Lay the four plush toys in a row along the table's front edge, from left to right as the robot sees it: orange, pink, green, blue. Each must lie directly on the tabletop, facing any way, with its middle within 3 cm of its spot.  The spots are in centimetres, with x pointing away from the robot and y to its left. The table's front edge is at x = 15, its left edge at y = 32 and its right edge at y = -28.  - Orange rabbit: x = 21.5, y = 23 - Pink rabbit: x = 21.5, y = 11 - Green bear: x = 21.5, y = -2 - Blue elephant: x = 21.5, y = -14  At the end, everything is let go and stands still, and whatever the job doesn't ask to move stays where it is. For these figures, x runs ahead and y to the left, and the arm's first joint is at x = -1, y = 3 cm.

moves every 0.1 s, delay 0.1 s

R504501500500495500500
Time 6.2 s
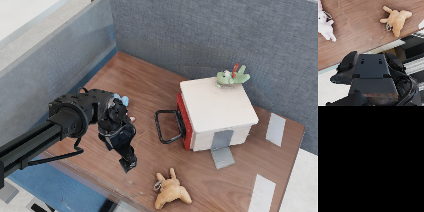C550 R479628320509600504437502577052

R506501500499491501500
R514503499498482501500
R522505499498474502500
R528508499498469503500
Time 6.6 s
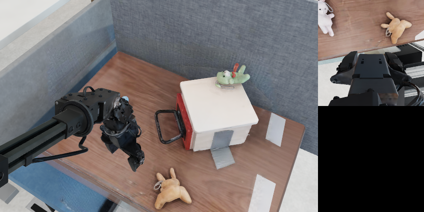C550 R484629320507600503416504553052

R532511499498465503500
R533517498498464503500
R533521498498465503500
R527529497498472503500
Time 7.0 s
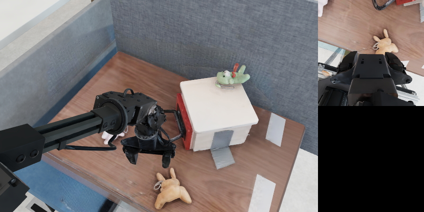C550 R497634320502600501400502496052

R522536498499477503500
R512530497499488502500
R504522498500498502500
R501511499
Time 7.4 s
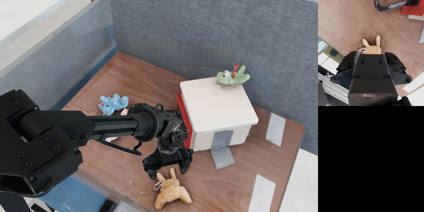C550 R503644321500600501404501474052

R499506498
R500502499
R499502499
R499502500
hold
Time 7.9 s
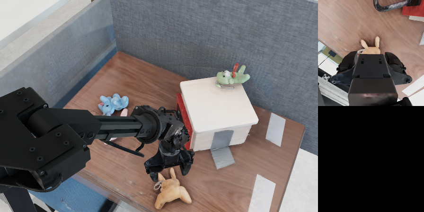C550 R503645321500600501403500474052

hold
hold
hold
R499509498
R501516497
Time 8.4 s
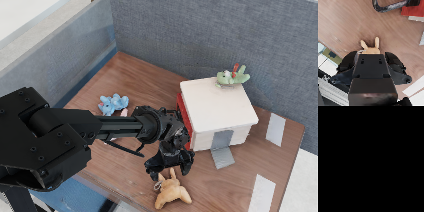C550 R503646321500600502403501474052

R499522496
R499524498
R498520498
R497514498
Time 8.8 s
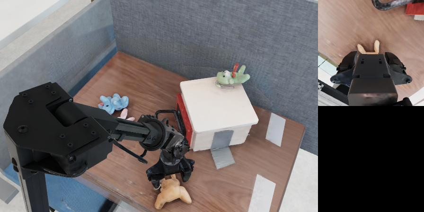C550 R504654320500600502403501474052

R498506499499500500494
R499502500499500500494
R499501500499500500488
R499501500500500500488
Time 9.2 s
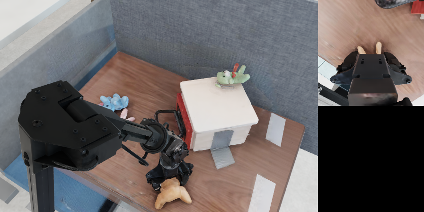C550 R503657320499600502403500474042

R500500500500500500488
R500500500500500500488
R499500500500500500488
R500500500500499500494
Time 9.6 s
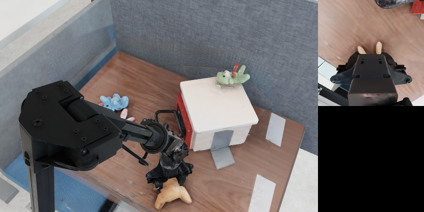C550 R503657320499600502403500474034

R500500500500500500494
R500493501500500500494
R499487503500500500504
R495478506
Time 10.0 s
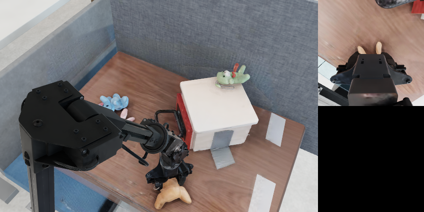C550 R503656320499600501403499474034

R493469511
R492474512
R493483510
R495491505
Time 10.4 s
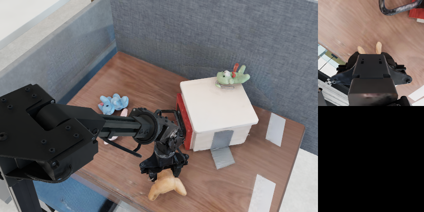C550 R499648322498600500403498476034

R499494503
R500496502
R500497502
R500497502
R500497502
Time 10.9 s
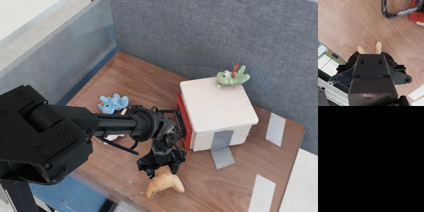C550 R499647322498600501403499475034

R500497502
R501498501
hold
hold
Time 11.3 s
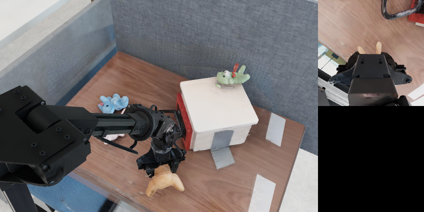C550 R499647323499600501403499475034

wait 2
R493499504
R486498508
R469497518
R455496525
R444494530500496500500
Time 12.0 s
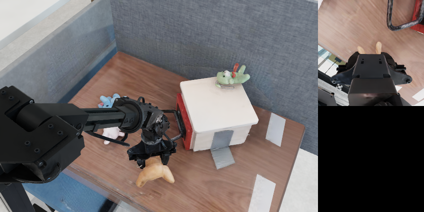C550 R489645330499600503402500480034

R439494531499496500500
R438494533499495500500
R438495535500494500500
R438501533499495500500
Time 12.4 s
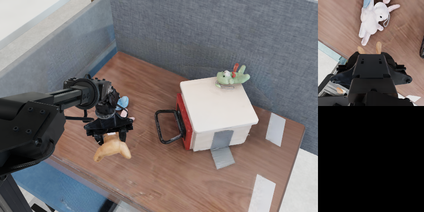C550 R468641341498600503402499480034

R438507532499496500500
R448521525498495500500
R458532519498496500500
R476535509
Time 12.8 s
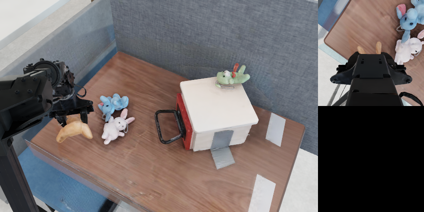C550 R444646353498600502403498478034

R489533504
R497524501
R500517500
R500509500500499499518
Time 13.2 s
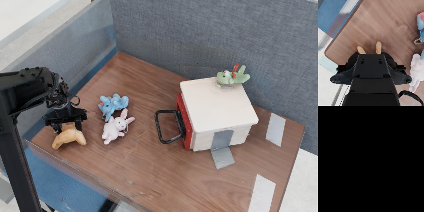C550 R442655354498600501403498476034

R500505499500499499518
R500504499500500500511
R500504500
R500504500
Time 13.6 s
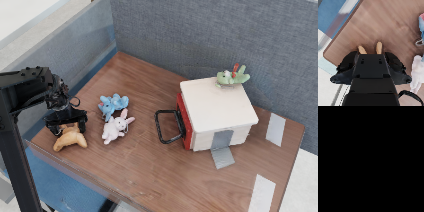C550 R442656354498600501403498476051

R501503499
R500502499
hold
hold
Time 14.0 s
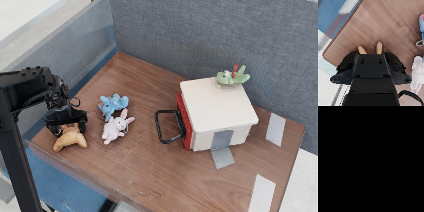C550 R441656354498600501403498476051

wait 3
R500492500
R501484500
R507468507500493500500
R514455516501486500500
R528454532503473501500
R541460540502464501500
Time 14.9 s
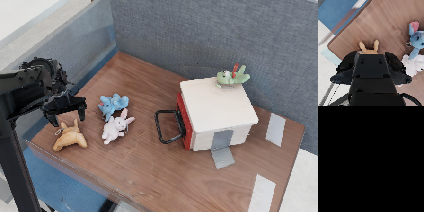C550 R444645358499600499409498458051

R544476539501469500500
R539490533500472500500
R525506519499482500500
R514514509499493500500
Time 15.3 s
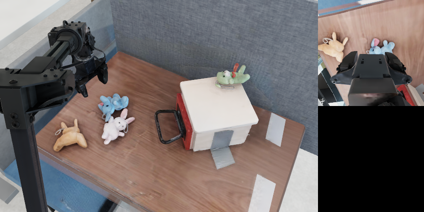C550 R459636374499600501439500421051

R505510503499497500500
R502503502
R502498501
R502498501
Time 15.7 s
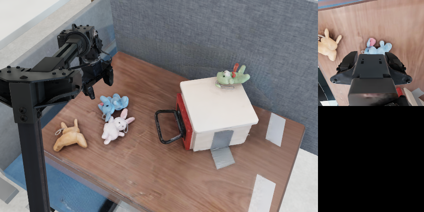C550 R460639374499600500440499420051

hold
R502499501
hold
hold
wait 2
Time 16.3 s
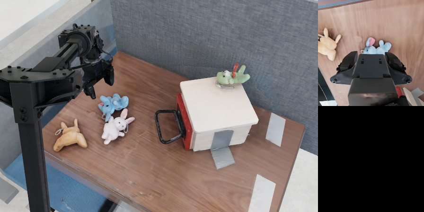C550 R460639375499600500441499419051

R499508499
R499517497
R499524495
R499529494
R500523495
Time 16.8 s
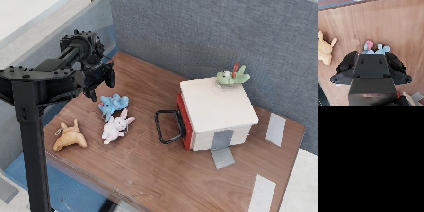C550 R460644376499600503441502419051

R499517496
R500509497498500500494
R500505497498500500494
R500504497499500500488
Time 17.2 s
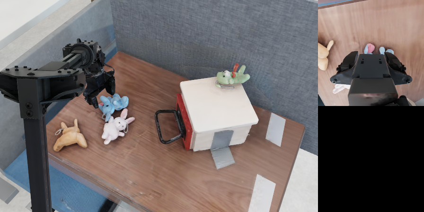C550 R460649375498600502441501419047

R500503497499500500488
R500503496498500500488
R499503497498500500488
R500502498499500500488
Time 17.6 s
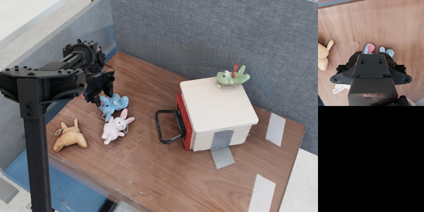C550 R460649375498600502441501419030

R500502498499500500488
R500501498499500500488
R500500499500500500490
R500500499500500500491
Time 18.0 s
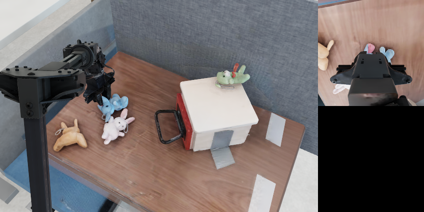C550 R460649375498600501441500419015

R500500500500500500492
R500500501500500500493
R500500500500500500493
R500500500500500500495
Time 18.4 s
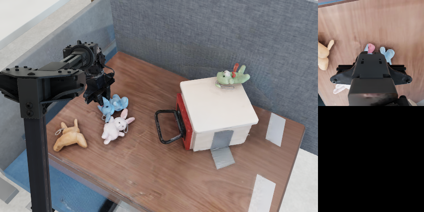C550 R460650375498600501441500419012

R500500500500500500504
R498486502
R497474503
R497470502
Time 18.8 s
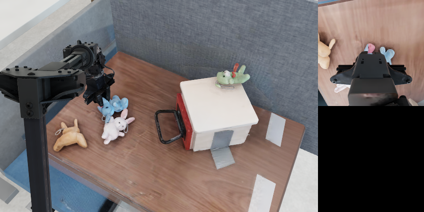C550 R460649373498600498441498419012

R498467505
R499479503
R499490503
R499496501
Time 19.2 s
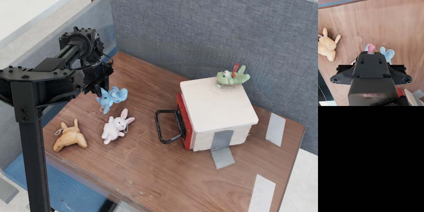C550 R460640374499600499441498419012

R499495502
R499495502
R499496501
R499496501
R499497501
hold
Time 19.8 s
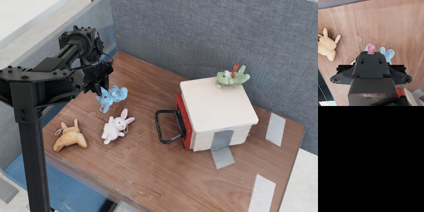C550 R460640374499600500441499419012

hold
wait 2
R506498494
R510494488500501500500
R522488472500503500500
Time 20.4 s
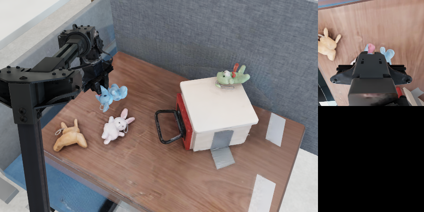C550 R461637373499600500441500419012

R532485460500505500500
R542480453501507500500
R545478450501507500500
R546479448502508500500
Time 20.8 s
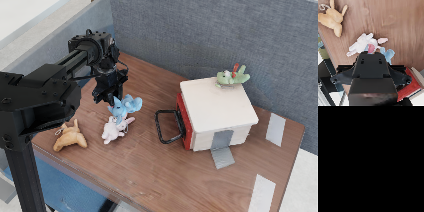C550 R475630355499600499437498423012

R545481447501508500500
R546485445500508500500
R545488443500508500500
R545496442500509500500
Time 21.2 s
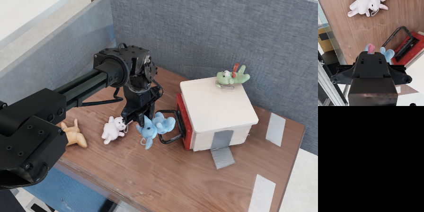C550 R494624335500600501432500427012

R545502442500510500500
R543517445500510501500
R540529448500509501500
R528544459500507501500
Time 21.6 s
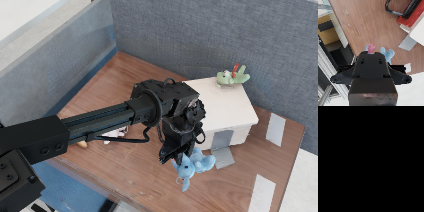C550 R510626317501600501427501432012

R518555471499506502500
R506549483499504503500
R499539492499502503500
R498526496
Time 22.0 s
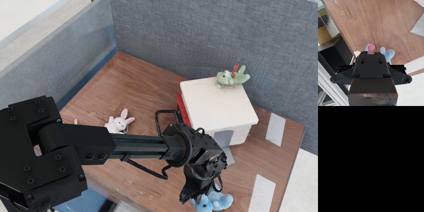C550 R518644307501600501423502437012

R497519498
R497511498499500502540
R498506498500500501540
R498504499500500501527
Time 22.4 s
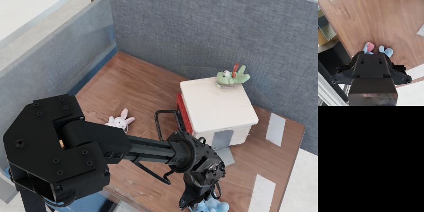C550 R518648307500600501423501437044

R498504498500500501508
R498504498
R498504498
R499503499
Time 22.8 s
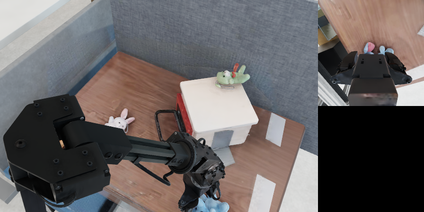C550 R517649307500600501423500437051

R499502499
hold
hold
hold
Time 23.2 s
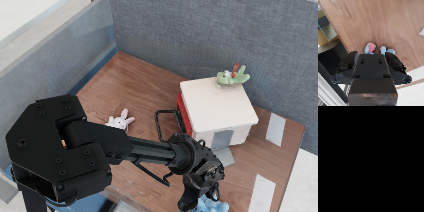C550 R517649307500600501423500437051

R500491500
R500482501
R505467512501509499500
R510453524503518497500
R518453544507530494500
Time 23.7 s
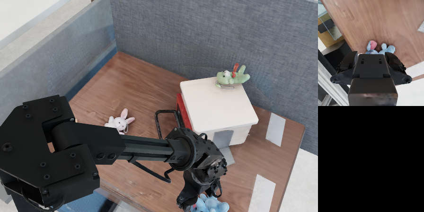C550 R518640309498600501414499449051

R520460559509540494500
R520468565509542496500
R518474566510542498500
R518477566511542500500
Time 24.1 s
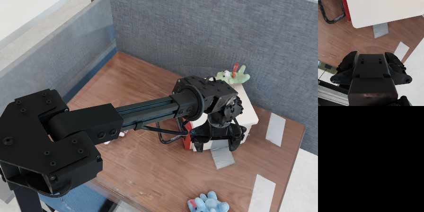C550 R527625333511599513401509514051

R518477566512542501500
R518478566513542502500
R519479566513542503500
R518493560512536504500
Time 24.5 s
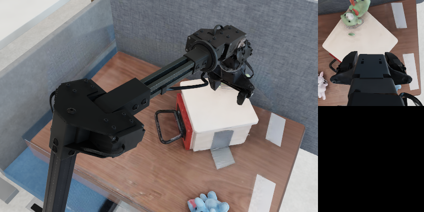C550 R534615356518596523427497568051

R517507555511530503500
R512517535505517502500
R507522519501505501500
R503513507
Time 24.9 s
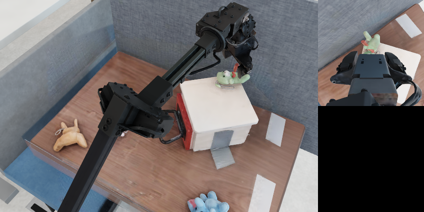C550 R541619374522593529455483588051

R500503502
R499498500
R499496501
R499496501
R499497500
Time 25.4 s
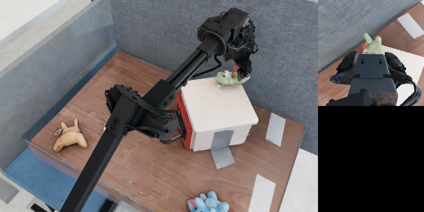C550 R541620375522593529456483588051

hold
hold
R499499501
hold
hold
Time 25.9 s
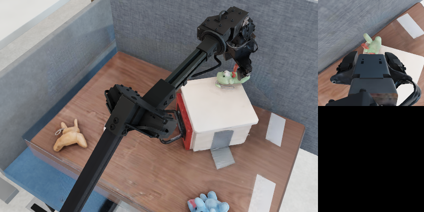C550 R541619375523593529456483588051

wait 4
R502507502
R505514504
R507521505
R508527506
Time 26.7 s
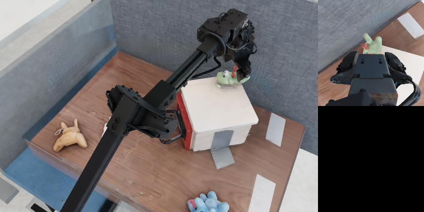C550 R541624376522594528456484588051

R506521505
R505514504
R504506502501500499494
R503503501501500499494
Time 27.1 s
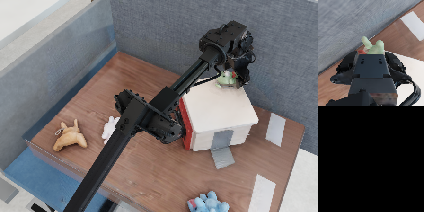C550 R543629378522594528456484588050

R502501500500500500488
R502500500501501500488
R502502499500501500488
R502501499500500500488
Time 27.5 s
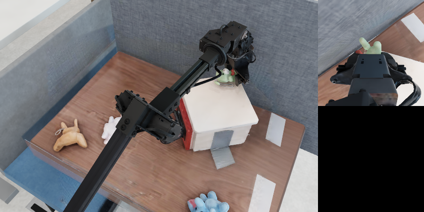C550 R543629378522593528456484588033

R501500500500500500488
R501501499500500500488
R500501500500500500488
R500500500500500500494
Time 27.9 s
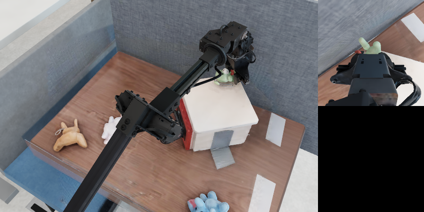C550 R543629378522593528456484588026

R500499500500500500494
R497491495500500500494
R494481491500500500504
R493475491
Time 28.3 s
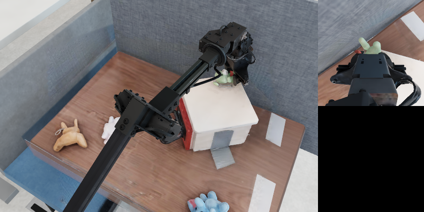C550 R542629377521594527456484589026

R495470493
R496481496
R498493498
R498499499
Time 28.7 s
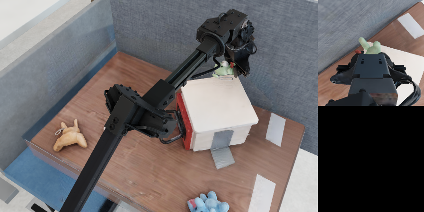C550 R541621375523593529456483588026

R498499499
hold
hold
hold
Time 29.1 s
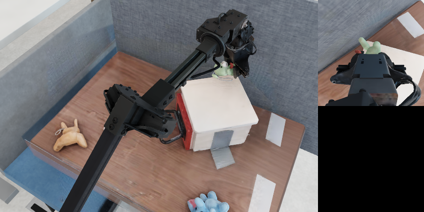C550 R541621375522593528456484588026

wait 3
R495499493
R490499487
R481495474
R472492464
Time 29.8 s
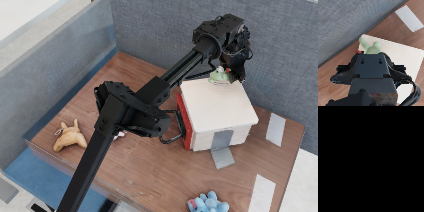C550 R536622369521594526457485589026

R464492454
R461493450
R461499448
R462502448
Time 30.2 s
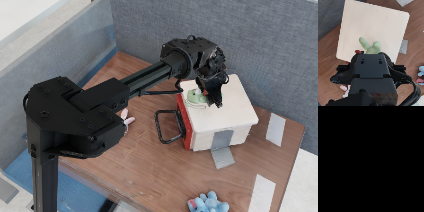C550 R520622349521594526457485589026

R463510449
R464517451
R468530456
R472538462
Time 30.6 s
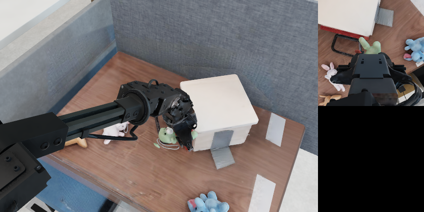C550 R507629331522594526456486589026

R480546472
R486550482
R493541491
R495535494
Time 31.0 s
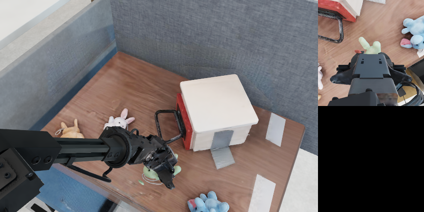C550 R500646321524593529455484588025

R500522498
R500516498
R501509499500501500527
R501504499500501500527
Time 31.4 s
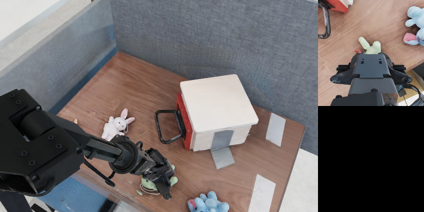C550 R500654320523593528455485588035

R501502499500501500516
hold
hold
hold
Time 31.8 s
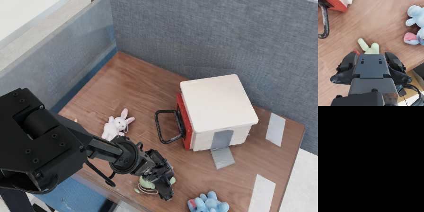C550 R500654320523593528455485588051

hold
hold
hold
hold
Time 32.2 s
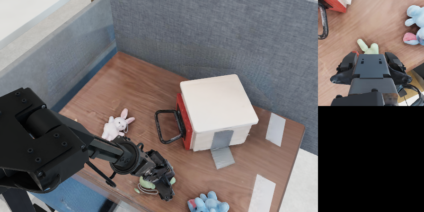C550 R500655320523593528456484588051

hold
R497492498
R496483496
R487471503497494500500
R478462510495489500500
R466465531491477500500
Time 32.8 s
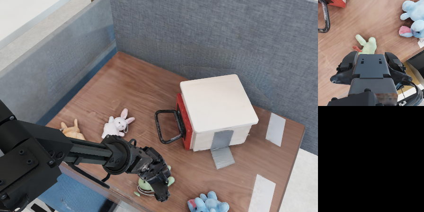C550 R496649318519595523455488588051

R459471548488468500500
R451480557488463503500
R449487558487462505500
R455502549488466506500
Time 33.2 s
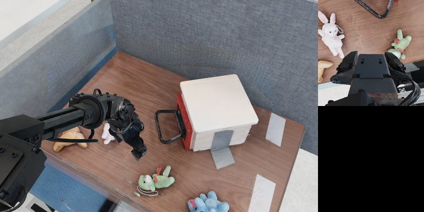C550 R478637337508599510418501557051

R460513542491473506500
R476520523494484503500
R488521511497493501500
R496512504
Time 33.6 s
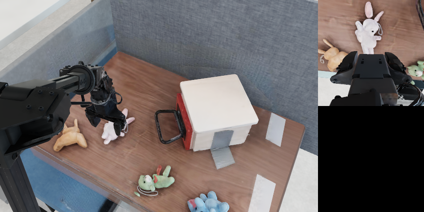C550 R468643347501600502407500536051

R498503503
R499498503
R499498503
R499498503
R499498503
R499498503
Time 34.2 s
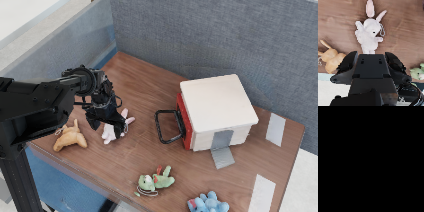C550 R467645348501600501406501535051

R499499502
hold
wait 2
R500508498
R501517496
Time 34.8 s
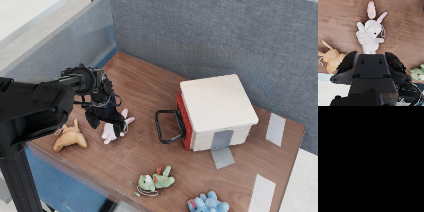C550 R467645349501600503406500535051

R501524495
R502529493
R502523494
R501516494
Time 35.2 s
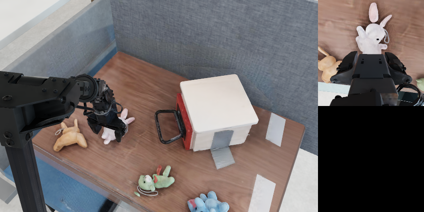C550 R467653349501600504406499534051

R501508496498500500494
R501504496498499500494
R501502496499500500488
R501502496499500500488
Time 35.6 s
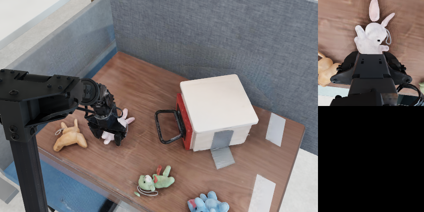C550 R467656349501600504406499533042

R502502497499500500488
R501502497499500500488
R501501497499500500488
R500501498499500500488
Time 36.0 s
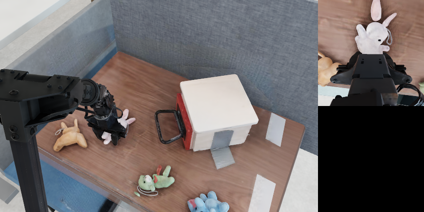C550 R467656348501600503406499533030

R500501499499500500488
R500500499500500500488
R501500500500500500494
R500501499500500500494
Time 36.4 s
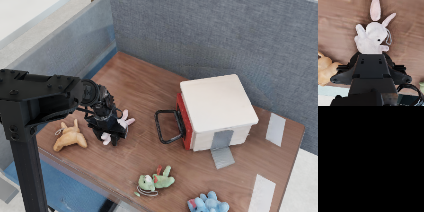C550 R466656348501600503406500533028

R500494500500500500494
R501489499500500500504
R500480496
R499471495
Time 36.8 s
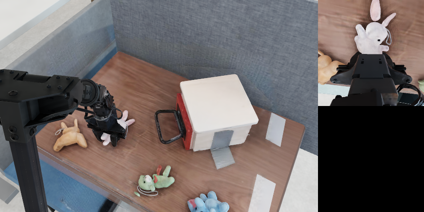C550 R466655347500600501406500533028

R500475495
R500483495
R499490496
R500495499
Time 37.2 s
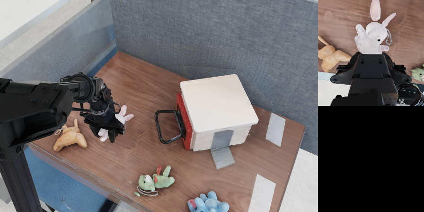C550 R466647345501600502405500533028

R500497501
R500497500
R500497500
R500498500
hold
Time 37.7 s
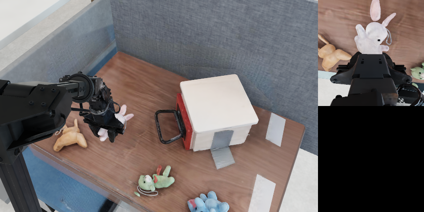C550 R466647345501600502405500533028

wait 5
R499499496500505500500
R497499492500510500500
R494500484500521500500
R491501478500528500500
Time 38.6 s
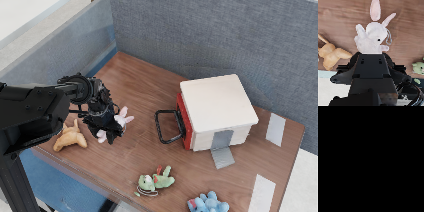C550 R466646342501600501410500543028

R490509477501527500500
R491517479501525500500
R493521487500514500500
R496521495500505499500
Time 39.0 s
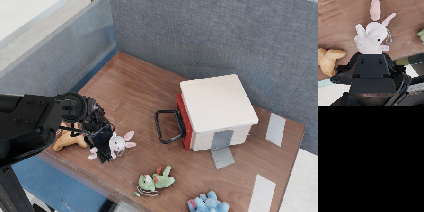C550 R463651333501600503434498575028

R498518498
R498514497
R499508499499500500524
R499504499499500500524
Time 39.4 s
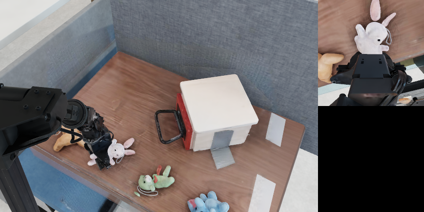C550 R463655333500600502436498577037

R499503500500500500515
R499502500
R499502500
R499502500
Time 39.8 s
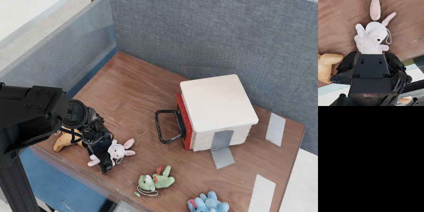C550 R463655333500600502436498577051

R499502500
hold
hold
hold
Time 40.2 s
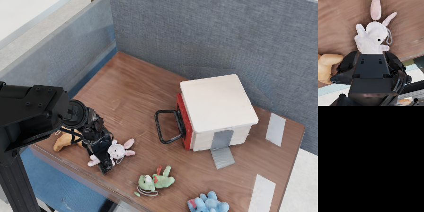C550 R462656333500600502436498577051

hold
R500490500
R500481500
R499463502
R500448505
R501453509504499500500
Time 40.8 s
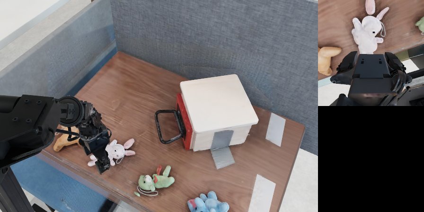C550 R462648330501600497436502577051

R500465507504499500500
R500482503
R499492503
R499496502
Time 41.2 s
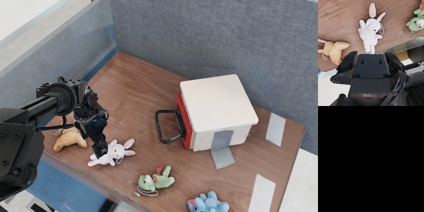C550 R463637332501600500436501577051

R499496502
R500496501
R500496501
R500497502
hold
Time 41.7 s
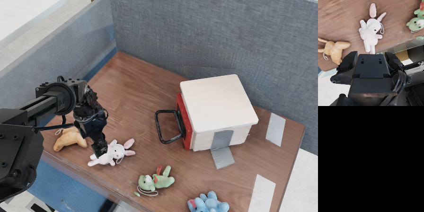C550 R462636332501600501436500577051

hold
hold
hold
hold
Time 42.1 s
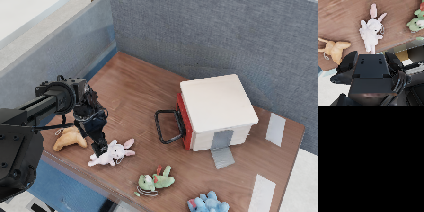C550 R462636333501600501436500577051

hold
hold
hold
hold
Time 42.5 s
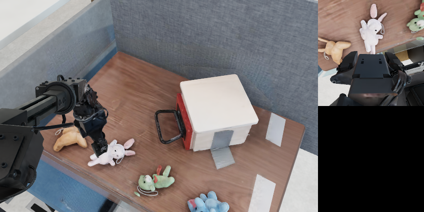C550 R462636333501600501436500576051

hold
hold
hold
hold
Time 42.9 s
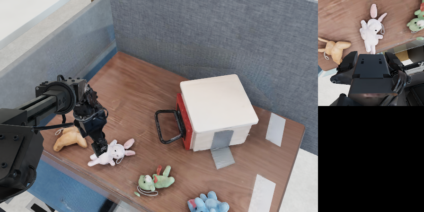C550 R462636333501600501436500576051

done
